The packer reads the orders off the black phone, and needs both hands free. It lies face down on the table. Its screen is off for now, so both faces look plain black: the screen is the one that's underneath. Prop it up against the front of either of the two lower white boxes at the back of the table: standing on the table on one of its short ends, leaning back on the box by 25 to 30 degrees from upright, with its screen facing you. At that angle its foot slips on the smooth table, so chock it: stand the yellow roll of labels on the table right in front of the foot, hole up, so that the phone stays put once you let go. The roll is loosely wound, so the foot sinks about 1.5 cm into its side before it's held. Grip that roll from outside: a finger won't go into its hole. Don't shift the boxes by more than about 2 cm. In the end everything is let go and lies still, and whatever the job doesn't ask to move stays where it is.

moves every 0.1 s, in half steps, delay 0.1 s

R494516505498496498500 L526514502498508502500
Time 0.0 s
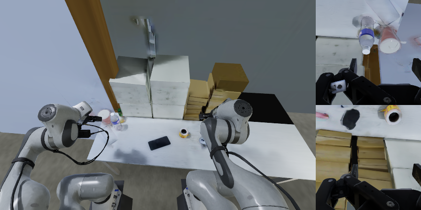C551 R575680364499588547400501497088e565634215 L396680358501588547400501499088e411635209

R491534509496490498500 L552528501494516505500
R487544513494488499500 L571538503494518503500
R493524511498492500500 L539520504496508500500
R493520509498492498500 L537520505496508502500
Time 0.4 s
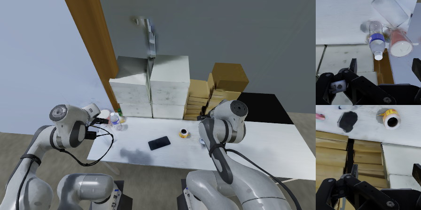C551 R573687366497590544400501490088e566631217 L407686358503590543400499510088e408634210

R491530509496490496500 L549524503496514504500
R489544511494490499500 L569536503494518505500
R493526511498494498500 L541522504496510500500
R495522509498492498500 L539520504496510502500
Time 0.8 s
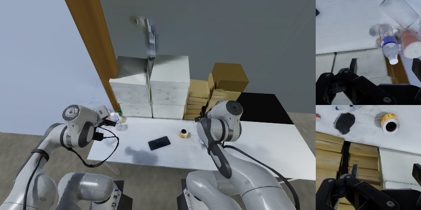C551 R571693368496591541401502484088e568627221 L417692358505592540402497520088e404631213

R491530509496490498500 L551524503496514504500
R487544513494488499500 L569536503494516503500
R493526511498492498500 L541522506496510500500
R493522509498494498500 L537518505496510502500
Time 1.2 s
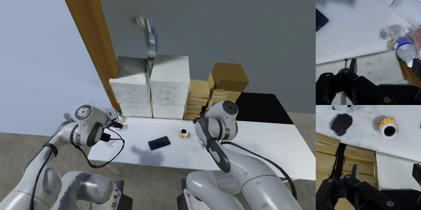C551 R569700369494593537403503477088e570623226 L427697359507593536405495530088e402627218

R493530507496490498500 L549524503496514504500
R487542513494488499500 L569536503494516505500
R493526513498494498500 L541522506496510500500
R493522509498494498500 L539518504496510500500
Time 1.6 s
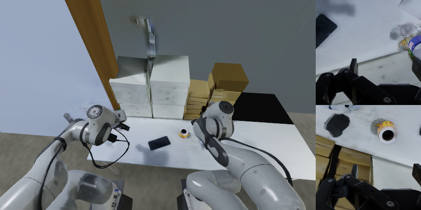C551 R567706371493594534404503471088e572620232 L437703359507594532408493539088e401622225

R493528507496490498500 L548524501494514503500
R487542511494488499500 L568540501492518505500
R493526513498492498500 L543522508496510502500
R493522511498492498500 L537520507498510502500
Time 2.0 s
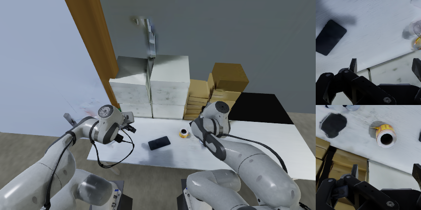C551 R565712373492595531407504465088e573616239 L447708360508596528413493549088e401617234

R493528509496490498500 L546526502496516502500
R487544513494488499500 L566542502492518503500
R491526513498494498500 L541526506494510503500
R493522509498494500500 L535522507496510502500
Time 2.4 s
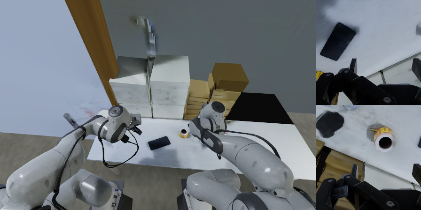C551 R564719374492596527409504458088e574613246 L457715360508597523419493558088e403612244

R491528507496490498500 L544530502496516504500
R487542511494488499500 L560548502492520505500
R491526513496494498500 L539530506496512502500
R493520511496494500500 L531526507496512502500
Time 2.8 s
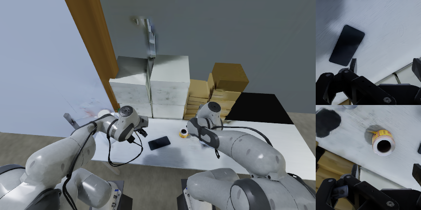C551 R562725376492597523412504453088e574610254 L466722360508598519426493567088e408609255

R491528509496490500500 L540534500494516505500
R487542513494488499500 L557552503492520505500
R491526513498492498500 L537532509496512502500
R491522511498492500500 L527528505496512502500
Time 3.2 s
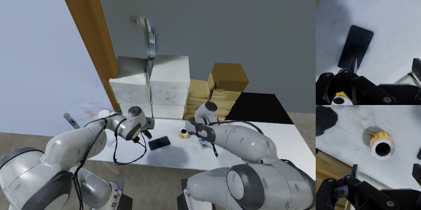C551 R560732378491598520415503447088e573609263 L474730360507599514435494576088e413608266

R491528507496490500500 L534536501494518505500
R487544511494490499500 L552558501490520505500
R491526513496494498500 L535538509496512502500
R493522511498494498500 L527530505496512502500
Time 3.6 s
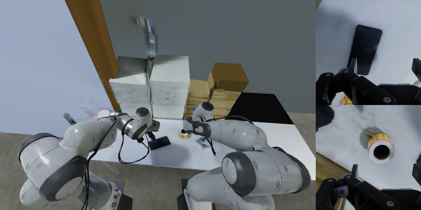C551 R558738379491598516419502441088e571608272 L482739361506599508445496583088e419608277

R493528509496490498500 L530538501494518505500
R487540511494488499500 L544556502493520507500
R489528515498492500500 L533540509496512504500
R495516511498496500500 L523524506498510502500
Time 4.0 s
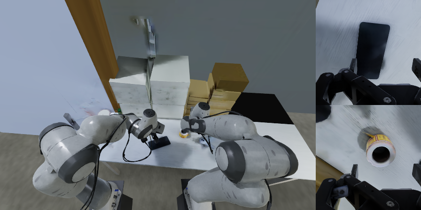C551 R556744381491599512423501436088e569608280 L489747361503600504455498589088e425610287

R496516504498494500500 L518518500496512502500
R494520505496494498500 L522528500496510502500
R493516509 L518524504496508502500
R495512507500496500500 L514516503498506502500
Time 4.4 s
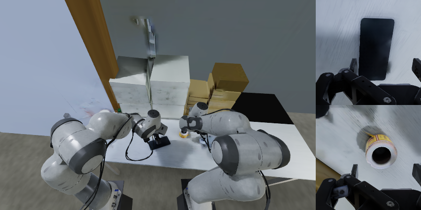C551 R555747381492599510425501433088e567608285 L492752361502600502462499592088e429612292

R496510504 L512512501
R498510502498498500500 L510512501498504502500
R498508504 L508512501498506500500
R496508504498498500500 L510510501
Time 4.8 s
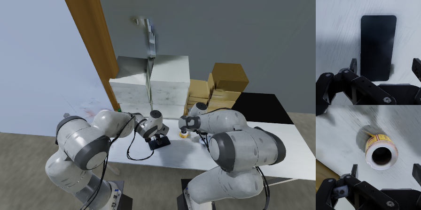C551 R555749382492599509427500432088e566608288 L494754361501600501465500594088e431614295

R496508504 L510510501498504500500
R496506502 L508508501
L504504502
hold
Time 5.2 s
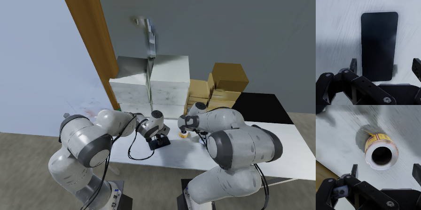C551 R554750382492599509427500432088e565609289 L495756361501600500467501594088e432615297

hold
hold
R496528502500498500500 L496528498
R492556501 L491558495
R494548503 L494552499
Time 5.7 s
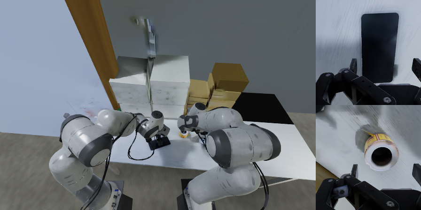C551 R554755382491599508428500431088e563609293 L494761360500600499467501594088e433616299

R492538505 L496544500
R492530505 L496536500
R496534500 L498538498
R494532505 L500538502
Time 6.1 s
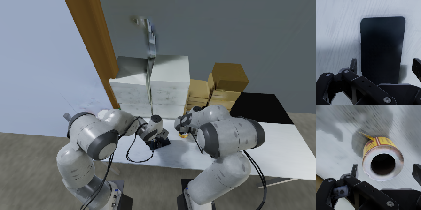C551 R553764382492599508428500431088e558612301 L493770359501600499467501594088e436619305

R494522505 L500526504
R496526502 L500526502
R498518502 L502520502
R496510504 L502514504
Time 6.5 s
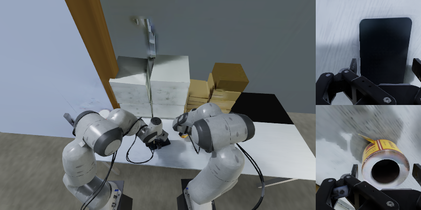C551 R552768383492599509428500431088e555614307 L493774360501600499467501594088e438622308

R498508502 L500514502
R498516502 L500518502
R496516502 L500518502
R496514502 L502516502
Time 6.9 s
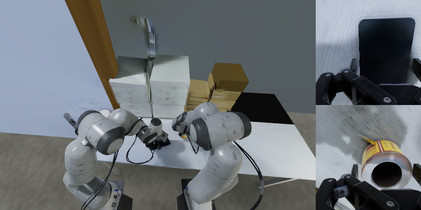C551 R552771383492599509428500431088e554616309 L493777360501600499467501594088e439623310

R498512502 L502516502
R498508502 L502512502
R498504502 L500506504
hold
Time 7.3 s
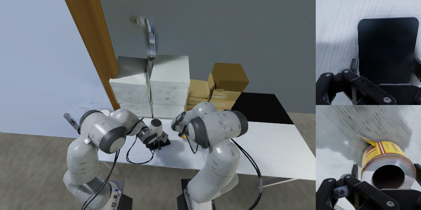C551 R552773383492599509428500431088e553617311 L494779360501600499467501594088e440625311

hold
hold
hold
hold
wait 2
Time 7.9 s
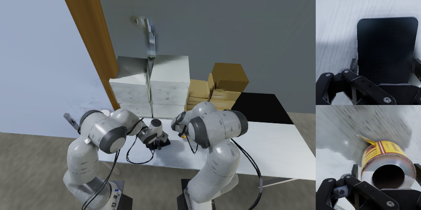C551 R552773383492599509428500431088e554617311 L494779360501600500467501594088e440625311

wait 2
R500498500500498500460 L500500500500500502460
R498498500500498500460 L500500500500500502460
R500500500500500500460 L500500498500500500460
R500500498500500500460 L498500500500500500460
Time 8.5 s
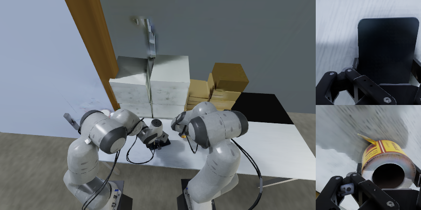C551 R552772384491599509428500431065e554617311 L494779360500600500467500594081e441625311

R500500498500500500460 L498500500500500500460
R500500500500500500460 L500500498500500500460
R500500500500500500460 L500500498
R500500500500500500460
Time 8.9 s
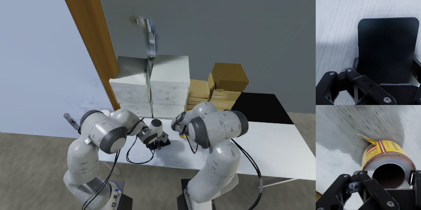C551 R552772383491599509428500431059e554616310 L494779360500600500467500594081e440624310

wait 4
R498476500 L496468500
R498454500 L492436499
R478450506 L476418502501502492490
R461466512 L466428503500506484490
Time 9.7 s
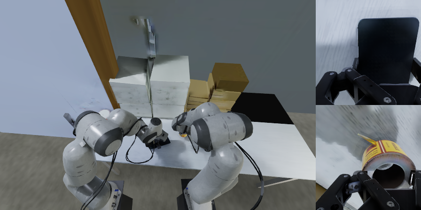C551 R550765384491599509428500431059e555614307 L492769360502600501468500595081e436620306

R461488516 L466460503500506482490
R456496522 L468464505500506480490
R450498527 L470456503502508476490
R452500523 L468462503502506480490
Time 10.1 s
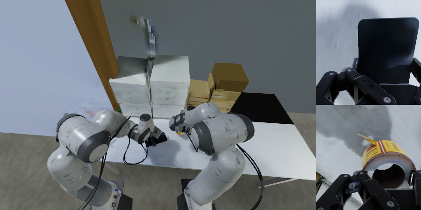C551 R540763388491599509428500431059e553614305 L484761361517599500473504596081e427614297

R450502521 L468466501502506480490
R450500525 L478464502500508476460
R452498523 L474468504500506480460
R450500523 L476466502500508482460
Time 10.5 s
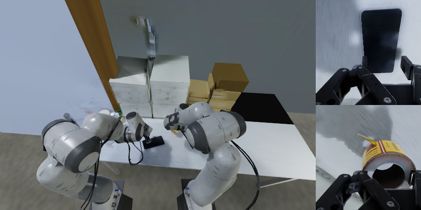C551 R529763392491599509428500430059e550615307 L477754362531595500478507597048e423611290

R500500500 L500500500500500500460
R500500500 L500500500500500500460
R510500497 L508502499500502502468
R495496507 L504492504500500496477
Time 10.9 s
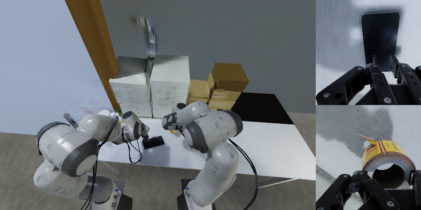C551 R528764392491599509428500431059e548616308 L477753361532595500479507598014e423610288

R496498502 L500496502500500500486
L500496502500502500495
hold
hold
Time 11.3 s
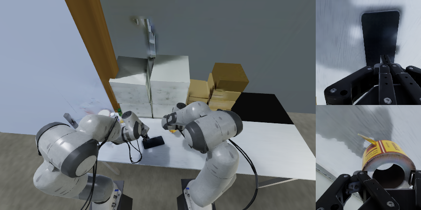C551 R528764392491599509428500431059e548616308 L477753361532595500479507598000e422610287

hold
hold
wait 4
L504510500501498508540
L508518501500496518540
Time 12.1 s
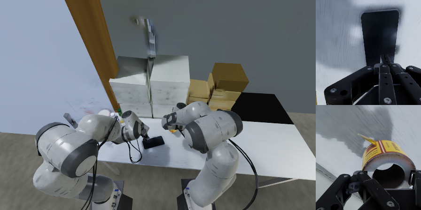C551 R528764393491599509428500431059e548616308 L477753361531595500479507598003e423610288

L514526501500494524540
L515524505500494522540
L511520505500496520540
L508518503500498518540
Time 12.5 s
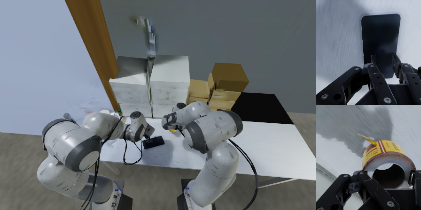C551 R528764393491599509428500431059e548616308 L479757361515599500475504597038e424612293

L508516501499498514540
L508514501499496512540
L508514501499496512532
L510514503499498514524
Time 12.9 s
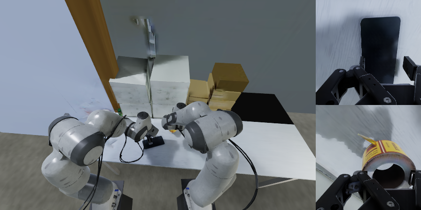C551 R528764393491599509428500431059e548616308 L480760361505600500473502596073e425613297

L508510501501498510515
L504506502500498504506
hold
hold
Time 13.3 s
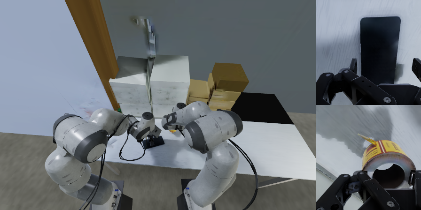C551 R528764393491599509428500431059e548616308 L480761362500600500472500596088e427614299

L504500498
L504500498
L504500498
hold
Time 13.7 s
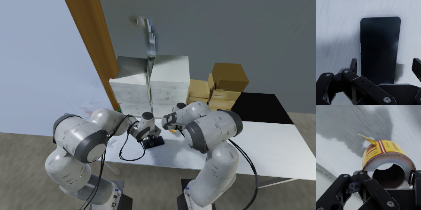C551 R528764393491599509428500431059e548616308 L480761362501600500472501596088e427614300

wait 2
L502524500
L502548500
L502558502
L501546506
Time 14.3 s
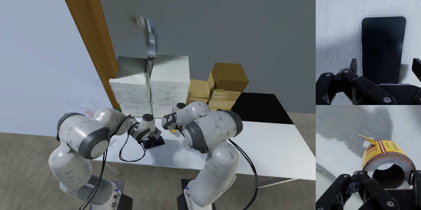C551 R528764393491599509428500431059e548616308 L481769361501600499472501596088e428616304

L501520506
L500518502
L500520502
L498524504
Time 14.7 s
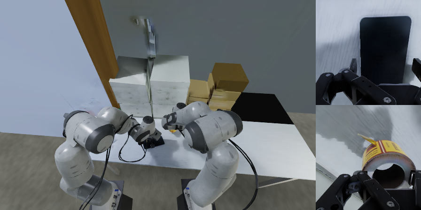C551 R528764393491599509428500431059e548616308 L481773361501600499472501596088e430619308

L500514504
L500510504
L500512502
L498518502
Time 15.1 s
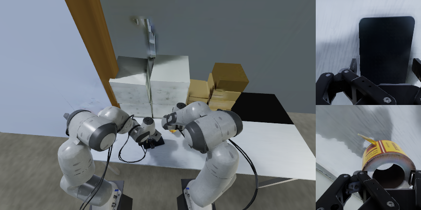C551 R528764393491599509428500431059e548616308 L481776361501600499472501596088e431621311

L500518504
L500514504
L500508504
L500504502
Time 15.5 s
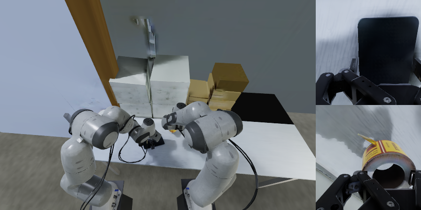C551 R528764393491599509428500431059e548616308 L481779361501600499472501596088e432622313

hold
hold
hold
hold
hold
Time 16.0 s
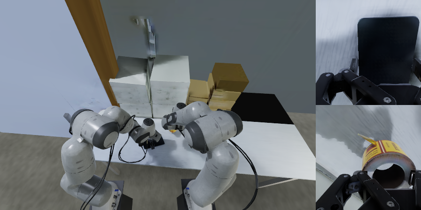C551 R528764393491599509428500431059e548616308 L481779361501600500472501596088e432623313

hold
hold
L498500500500500500460
L498500500500500500460
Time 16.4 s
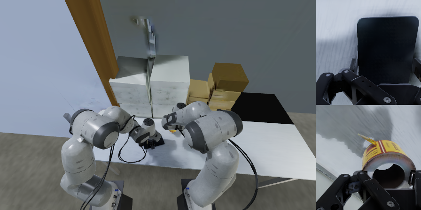C551 R528764393491599509428500431059e548616308 L481779362501600500472501596085e432623313

L500500500500500500460
L500502498500502500460
L500502498500502500460
L500502498500500500460
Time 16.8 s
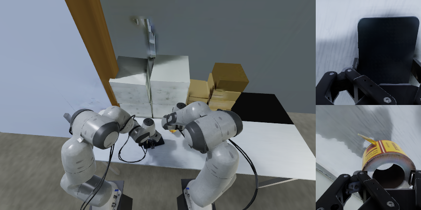C551 R528764393491599509428500431059e548616309 L481779362501600500473500596082e432622313

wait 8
R473504513 L496482496
R446508523 L491462495
R440510524 L492454497
R448514523 L486446499501502494490
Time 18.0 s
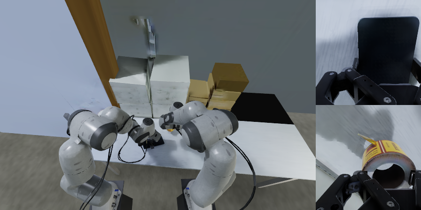C551 R519765396492599509428500430059e544619311 L480774361501600500472500596082e430620309

R450514525 L484446498501504488490
R458512518 L482458498501504490490
R477522508 L480454498501506486490
R500530500 L485450495500508476490
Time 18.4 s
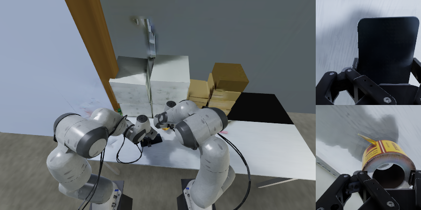C551 R512768399492599509428500431059e540622315 L477766360508600500475502597082e425614299

R498526502 L470438499501508472490
R494518501 L467440495501508472490
R496502502500500502529 L485446493501510472490
R498500500500500502529 L486448501501510472490
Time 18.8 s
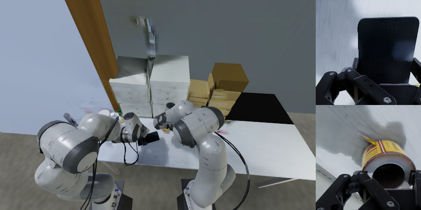C551 R512772400492599509428500431059e538624318 L471755360529596500482506598082e422610287

R498500500500500502529 L484452502501508472490
R498500498500500502522 L488452503501508472490
R502470496500500500512 L492456505502508474490
R505440491 L496460504502508476490
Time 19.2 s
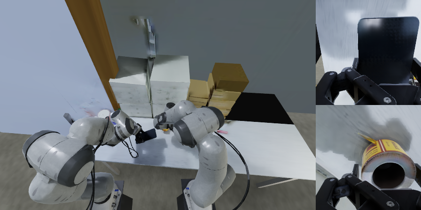C551 R511771400491599509428500431088e540623316 L468746361546589498488508599082e421608279

R505444489 L498472504502506482490
R500450484500498504500 L498474504502506482490
R496452482505494508500 L502470504502506480490
R494444480505494510500 L501470506502506482490
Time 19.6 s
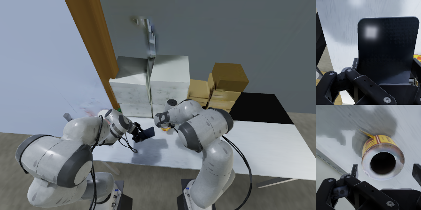C551 R511759398489599511429500429087e544617309 L468741361558582496494509599082e419608278

R485444473506492516500 L501472506502506482490
R475452470508488519500 L505470506502506480490
R473458472510488519500 L503472508502506480490
R477456468510488519500 L501472508502506480490
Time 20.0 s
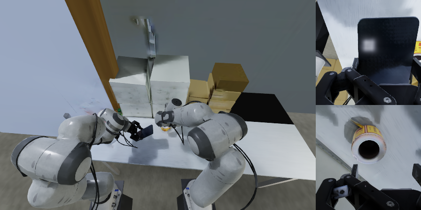C551 R507747393476596515435496424087e551612299 L468736362567574495499509600082e418608278

R473454468512486521500 L505470508502508478490
R475460474510490517500 L503474508502506482490
R479458472510490519500 L501474508500506482490
R475454470510486521500 L507470507502506480490
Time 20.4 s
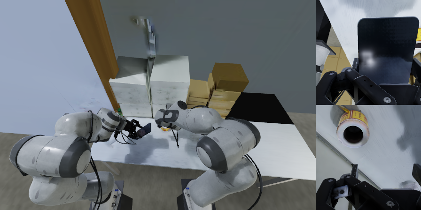C551 R502739389463591519443494418087e556609290 L468732363576565492504508600082e416608281

R475458472510490519500 L503472508502504482490
R477458470510490517500 L501474508502506482490
R473458468512486519500 L505470506502508478490
R475458472510488519500 L501472510502506480490
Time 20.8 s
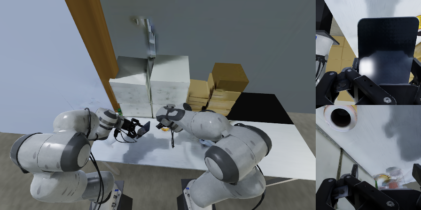C551 R495729383449583522452493413087e561608282 L469727364584553488509507599082e414609284

R479456472508488519500 L499474508502504482490
R475456468510486521500 L505468506502506480490
R477458474510490519500 L503470508502506482490
R481460472510490517500 L499474508502506482490
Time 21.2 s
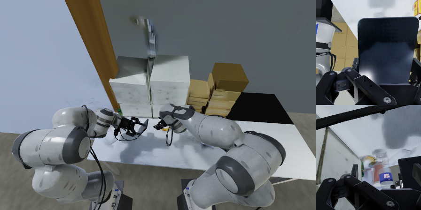C551 R490719378436573523460493409087e567607275 L468723365590542486513505599082e412610289

R473456468510486519500 L503470506502508478490
R476456476510490519500 L501470506502506482490
R481460474510490517500 L497474508502504482490
R477464472510488517500 L502470504502506482490
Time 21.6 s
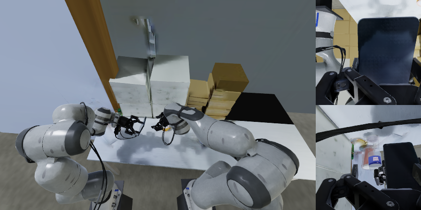C551 R485711372426563521469495405087e572608269 L469719366593531483518502598082e409611295

R477458474508490519500 L501470508502506482490
R493480485505494510500 L499484508501504490490
R491484487505494508500 L500490502
R487480487505494508500 L502490498
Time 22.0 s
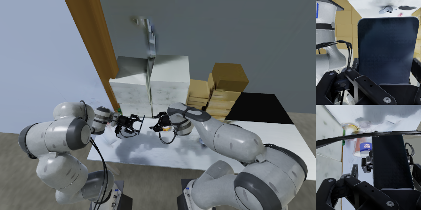C551 R482705369419556519475497403087e576609266 L469716367595524480520501598082e408612298

R489476487505496510500 L502490500
R495484488503496508500 L502490500
R495490488503496508500 L500494500
R495490492503496506500
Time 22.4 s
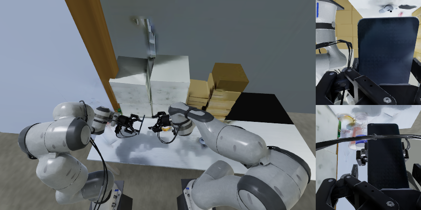C551 R480701367416550518478499402087e578609264 L469715366595523480520500598082e408612298

R493488491503498506500
R493488491503498506500
R495490490503498506500
R497496494
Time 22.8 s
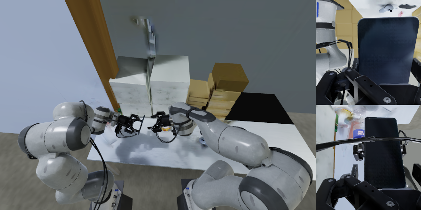C551 R478699365414547518480500402087e579609263 L469715366595523480521500598082e408612298

R500498496
hold
hold
R480510500
R460520502
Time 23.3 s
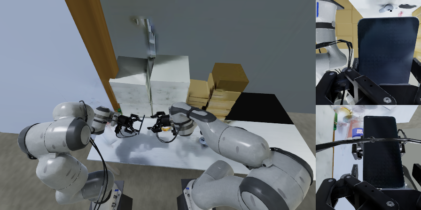C551 R477698365413546517480499402087e577609265 L469715366595523480521500598082e408612298

R450528507
R457522512
R479508508
R484508506
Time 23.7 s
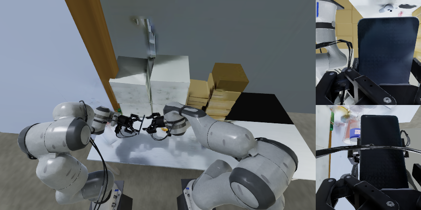C551 R469703366413546517480499402087e572608271 L469715366595523480521500598082e408612298

R482510504
R476514504
R486508505
R490504505
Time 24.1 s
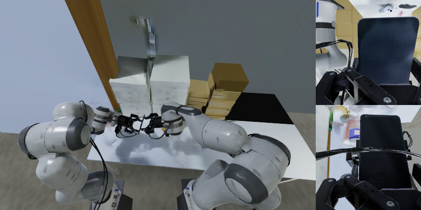C551 R466705367413547517480499402087e569607274 L469715366595523480521500598082e408612298

R490504503
R486508503
R484508504
R486508505
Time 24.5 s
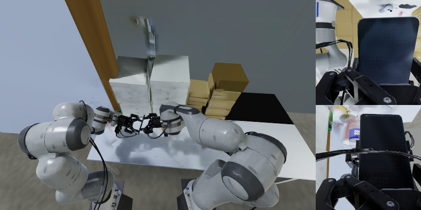C551 R464706367413546517480499402087e567607275 L469715366595523480521500598082e408612298

R490506503
R496504502
hold
hold
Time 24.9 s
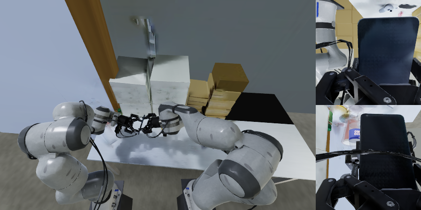C551 R463706368413546517480499402087e566607276 L469715366595523480521500598082e408612298

hold
R500500500500502502460
R500500500500502502460
R500500498500500500460
R500500500500500500460
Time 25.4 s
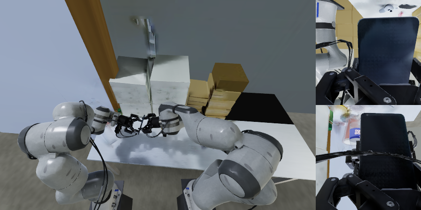C551 R463706368413546518479499402083e566607276 L469715366595523480521500598082e408612298

R500500500500500500460
R500500498500500500460
R500500498
R502500500
R502500500
R500500498
L500500500500498500514
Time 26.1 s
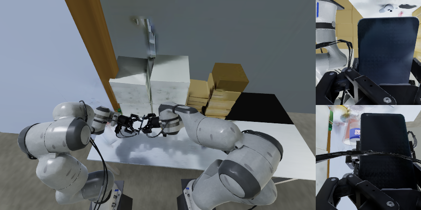C551 R463706368413546518479499402083e566607276 L469715366595523480521500598082e408612298

L500500500500498500507
L500500502500498500506
hold
R498496504 L500504500
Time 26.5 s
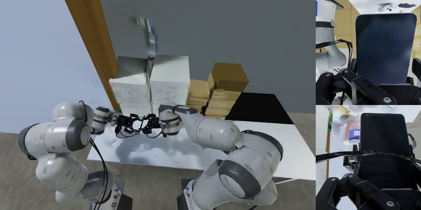C551 R463707367413546518480499402083e566607276 L469715367595523481520500598088e408612297

R500496502 L500504500
R500498502
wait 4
R524508500500502498490 L480496504
R548516499498504496490 L461490508
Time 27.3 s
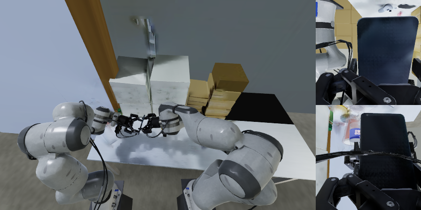C551 R464707368413546519479499402083e566607276 L468715367595524481520500598088e407612297

R560524516493516491490 L446482505
R552524535487526485490 L450480501
R540528544486530479490 L455474490
R538528545486528479490 L456466480
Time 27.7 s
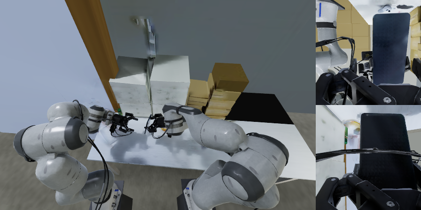C551 R476712374422556528462494408083e567607275 L458712367595523481520500598088e406611295

R545528546486530481490 L453460472
R545528548486530481490 L457464472
R542530544486530481490 L457464472
R542530544486530481490 L457464472
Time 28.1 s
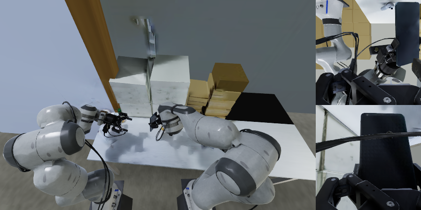C551 R486718384438569538441491420083e563607279 L448704362595523481520500598088e406610288

R545528546486530481490 L457462472
R545526546486528481490 L457464472
R543526546486530481490 L476478482
R540526544488528483490 L493492493
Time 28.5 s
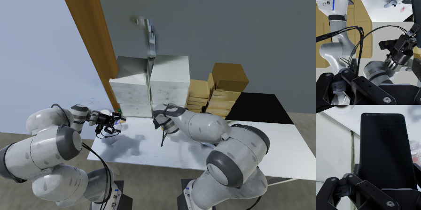C551 R496724393456579542424492436083e558608284 L440698357595524481520500598088e406608283

R525518526493518489490 L506502499
R522516524493516491490
R516508519495514492490
R523516526495516488490
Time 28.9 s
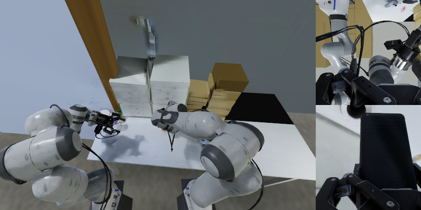C551 R501727399468585542416494447083e556609288 L441698357595523481520500598088e406608283

R516514519495516492490
R518514524495518492490
R514512521497516494490
R517514529497518492490
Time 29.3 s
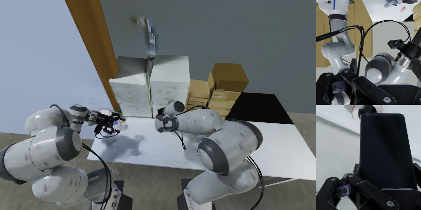C551 R505730403477587543409497458083e555609291 L441698357595523481520500598088e406608283

R514514523497516494490
R515514531497520492490
R508510521498516496490
R511512531499520494490
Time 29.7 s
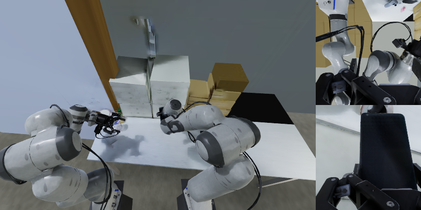C551 R509733409487589544404500471083e555611296 L441698357595523481520500598088e406608283

R508510521500516496490
R507512527504518496490
R504512526504524500490
R505512528504522498490
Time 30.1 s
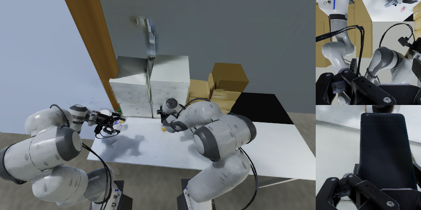C551 R511735413495589546401501487083e554612301 L441698357595523481520500598088e406608283

R500506518502512498490
R499504514502508498490
R503506512502510498490
R502508516502512498490
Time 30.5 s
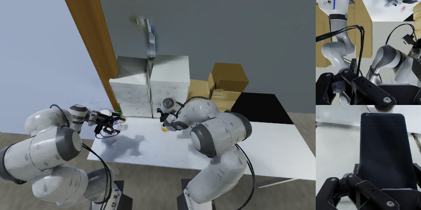C551 R512736417501588547400503497083e553613304 L441698357595523481520500598088e406608283

R497508514502510500490
R499506514502510500490
R501506514504510500490
R499504510502506498490
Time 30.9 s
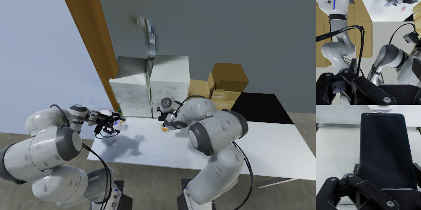C551 R513737420505588548400503505083e551615306 L441698357595523481520500598088e406608283

R496502504
hold
hold
hold
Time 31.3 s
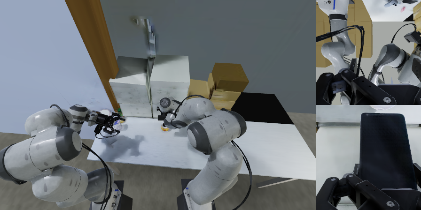C551 R513737420506587548400504506083e551615307 L441698357595523481520500598088e406608283

hold
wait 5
R500526502
R498552504
R498542504
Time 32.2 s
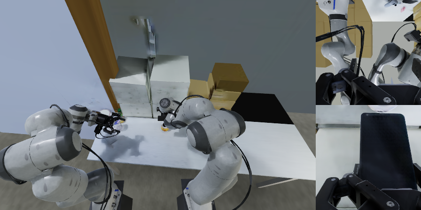C551 R512743420506588547400504506083e550616309 L441698357595523481520500598088e406608283

R499530508
R501522506
R502536502
R500524504
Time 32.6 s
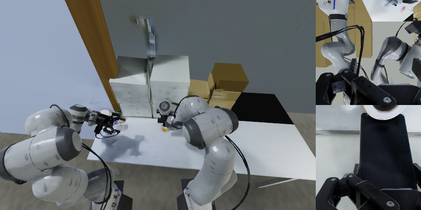C551 R512750421506588547400504506083e547619314 L441698357595523481520500598088e406608283

R500512504498500500490
R500512502496500500490
R500520500494500501490
R500516502494500501490
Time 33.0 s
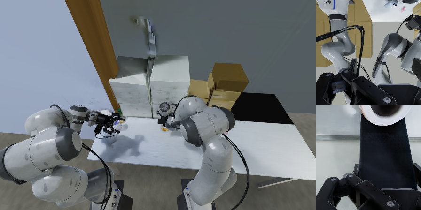C551 R513753421506589545400504506083e546621317 L441698357595523481520500598088e406608283

R498510502
R500510500490500501490
R500514500486500501490
R500512500486500501490
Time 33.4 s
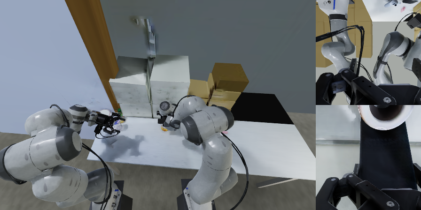C551 R512755421505592539400503506083e547622318 L441698357595523481520500598088e406608283

R500510500492500499490
R500510500
R500508500
R500508500
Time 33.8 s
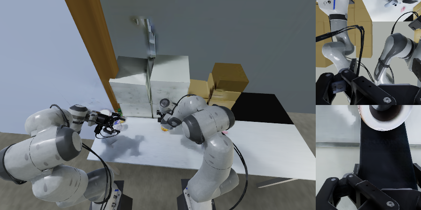C551 R512756421505593536400504506083e548622319 L441698357595523481520500598088e406608283

R500508500
R500508500
R500508500
R500508500
R500508500500500500514
R500508500500500500505
R500508500500500500505
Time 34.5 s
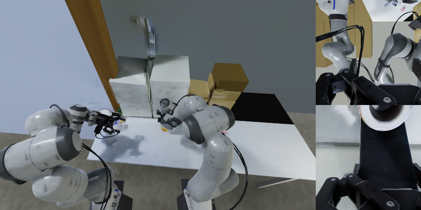C551 R512756421505593536400504506086e548622320 L441698357595523481520500598088e406608283

R500506502
hold
hold
hold
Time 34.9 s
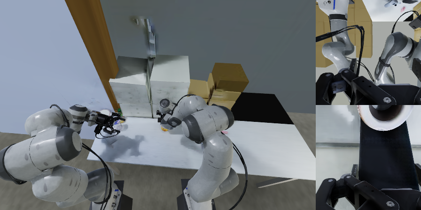C551 R512757421505593536400503506087e548623320 L441698357595523481520500598088e406608283

hold
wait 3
R499482492
R499464486
R498450478
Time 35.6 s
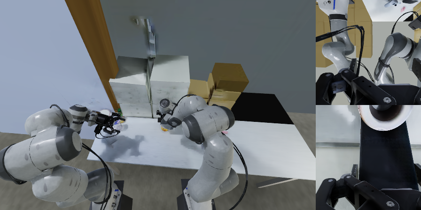C551 R512753420506593537400504506087e549621317 L441698357595523481520500598088e406608283

R498452476
R497446466
R496436456
R495428444
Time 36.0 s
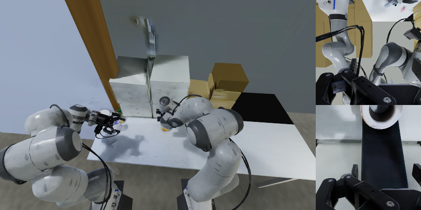C551 R511741414506593537400504506087e552615306 L441698357595523481520500598088e406608283

R494428442
R494428442
R494426442
R497458466
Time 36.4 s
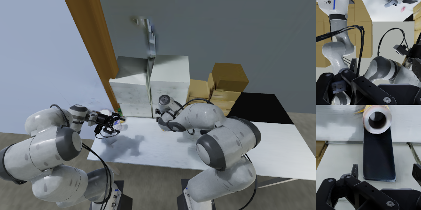C551 R510725402506593537400504506087e556609292 L441698357595523481520500598088e406608283

R497492490
R499514506
R497504506
R498496502
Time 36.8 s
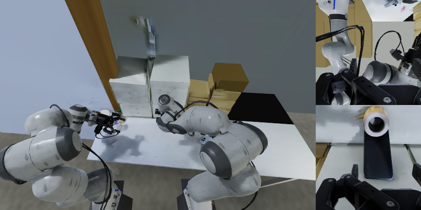C551 R510724400505593536400504506087e557608287 L441698357595523481520500598088e406608283

hold
hold
hold
R502532498494500503500
R504562496488500503500
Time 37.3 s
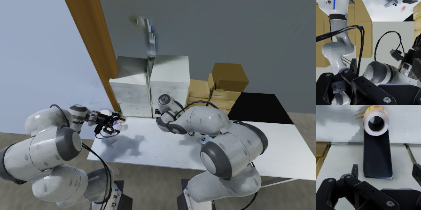C551 R510725400505593535400504506087e556609289 L441698357595523481520500598088e406608283

R502570498486500503500
R500562502488500503500
R502560498486500503500
R504562498486500503500
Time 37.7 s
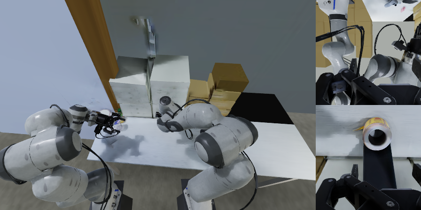C551 R511740399504597525400503506087e554611298 L441698357595523481520500598088e406608283

R502564500488500505500
R502564500488500503500
R502562498488500503500
R500558504490500503500
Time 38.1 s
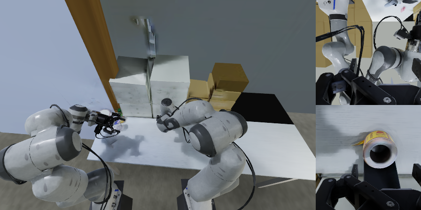C551 R512754398502599516400501506087e551615307 L441698357595523481520500598088e406608283

R498550502494500503500
R498542502496500502500
R498534504
R501526508
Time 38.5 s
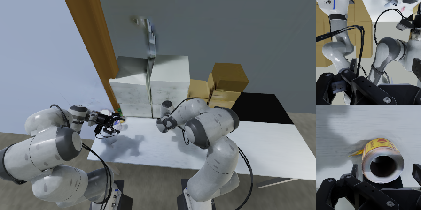C551 R512763398501599512400500506087e549619315 L441698357595523481520500598088e406608283

R499526506
R500516504
R500512504
R500512504
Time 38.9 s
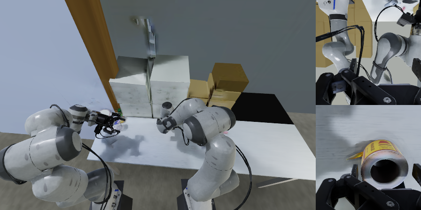C551 R512767398500599512400500506087e548621318 L441698357595523481520500598088e406608283

R501516506
R501516506
R500514504
R500514504
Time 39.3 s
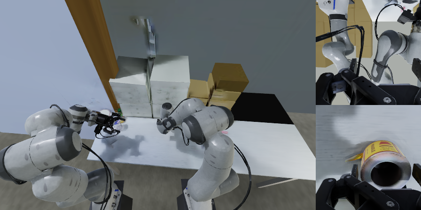C551 R512770399501599512400500506087e548623320 L441698357595523481520500598088e406608283

R500510504
R500504504
hold
hold
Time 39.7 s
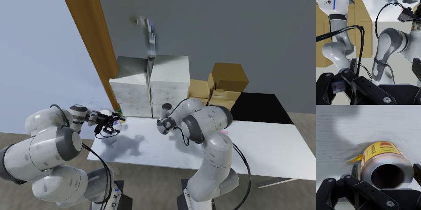C551 R512771399500599512400500506087e547623321 L441698357595523481520500598088e406608283

hold
hold
R500500500500500500460
R500500500500500500460
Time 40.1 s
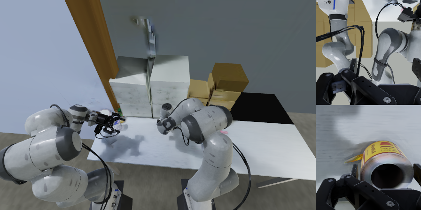C551 R512771399501599512400500506085e547623321 L441698357595523481520500598088e406608283

R500500500500500500460
R500500500500500500460
R500500500500500500460
R500500500500500500460
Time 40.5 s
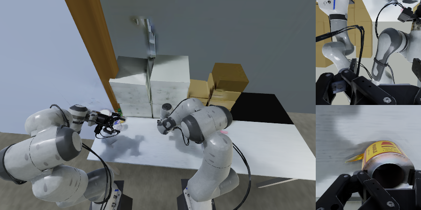C551 R512771399501599512400500506059e547623321 L441698357595523481520500598088e406608283

R500500500500500500460
R500500500500500500460
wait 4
R500500498
R499500494
R499500492
R499500490
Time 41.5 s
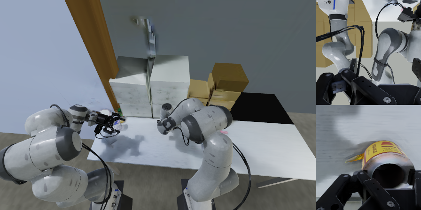C551 R512771399501599512400500506059e547623321 L441698357595523481520500598088e406608283

R501500492
R502500496
hold
hold
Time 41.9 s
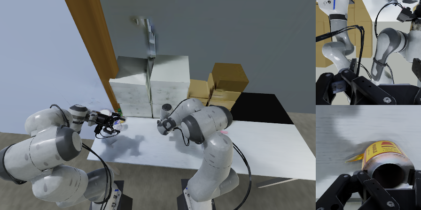C551 R512771398501599512400500506059e547623320 L441698357595523481520500598088e406608283

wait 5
R500500498500500500529
R500500498500500500529
R500500500500500500529
R498498502500500500522
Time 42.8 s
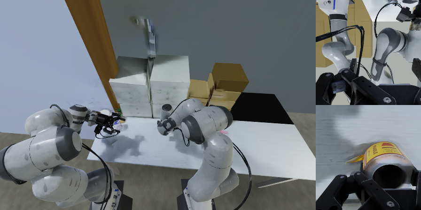C551 R512772397501599512400500506075e547623320 L441698357595523481520500598088e406608283

R498498502500500500512
hold
hold
hold
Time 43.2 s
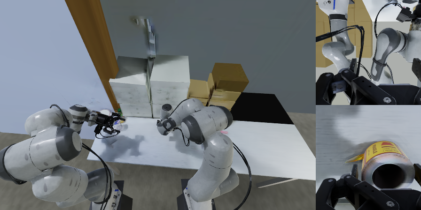C551 R512771398501599512400500506087e548622318 L441698357595523481520500598088e406608283

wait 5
R500472498
R499446494
R501422492502500500500
R501422490504500500500
R498416498512500499500
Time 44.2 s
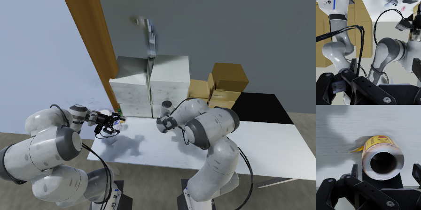C551 R512757397501599514400500506087e550617309 L441698357595523481520500598088e406608283

R496404504518500496500
R499398506522500494500
R501402508520500494500
R501404510520500496500
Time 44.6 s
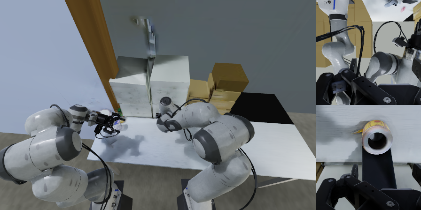C551 R510736399503596528400502506087e554611295 L441698357595523481520500598088e406608283

R499404510520500496500
R500444502512500497500
R500488498
R500514500
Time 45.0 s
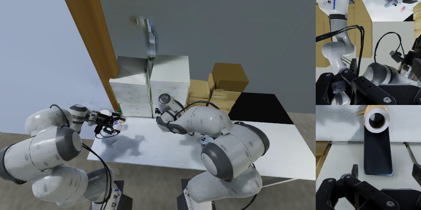C551 R510723400506593536400504506087e557608286 L441698357595523481520500598088e406608283

R498504504
hold
hold
hold
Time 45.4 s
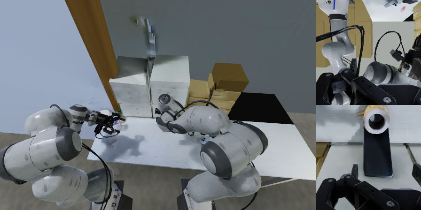C551 R510724401505593536400503506087e557608287 L441698357595523481520500598088e406608283

hold
hold
hold
hold
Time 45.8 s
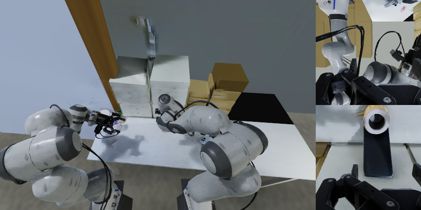C551 R510724401505593536400503506087e557608287 L441698357595523481520500598088e406608283

hold
hold
hold
hold
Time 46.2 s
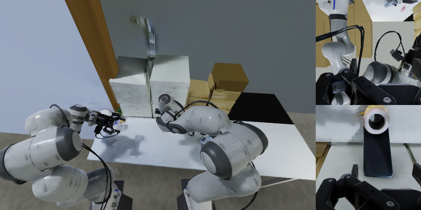C551 R510724401505593536400503506087e557608287 L441698357595523481520500598088e406608283

hold
hold
hold
hold
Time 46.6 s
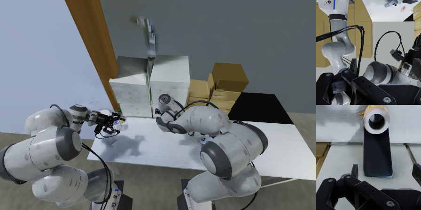C551 R510724401505593536400503506087e557608287 L441698357595523481520500598088e406608283

done
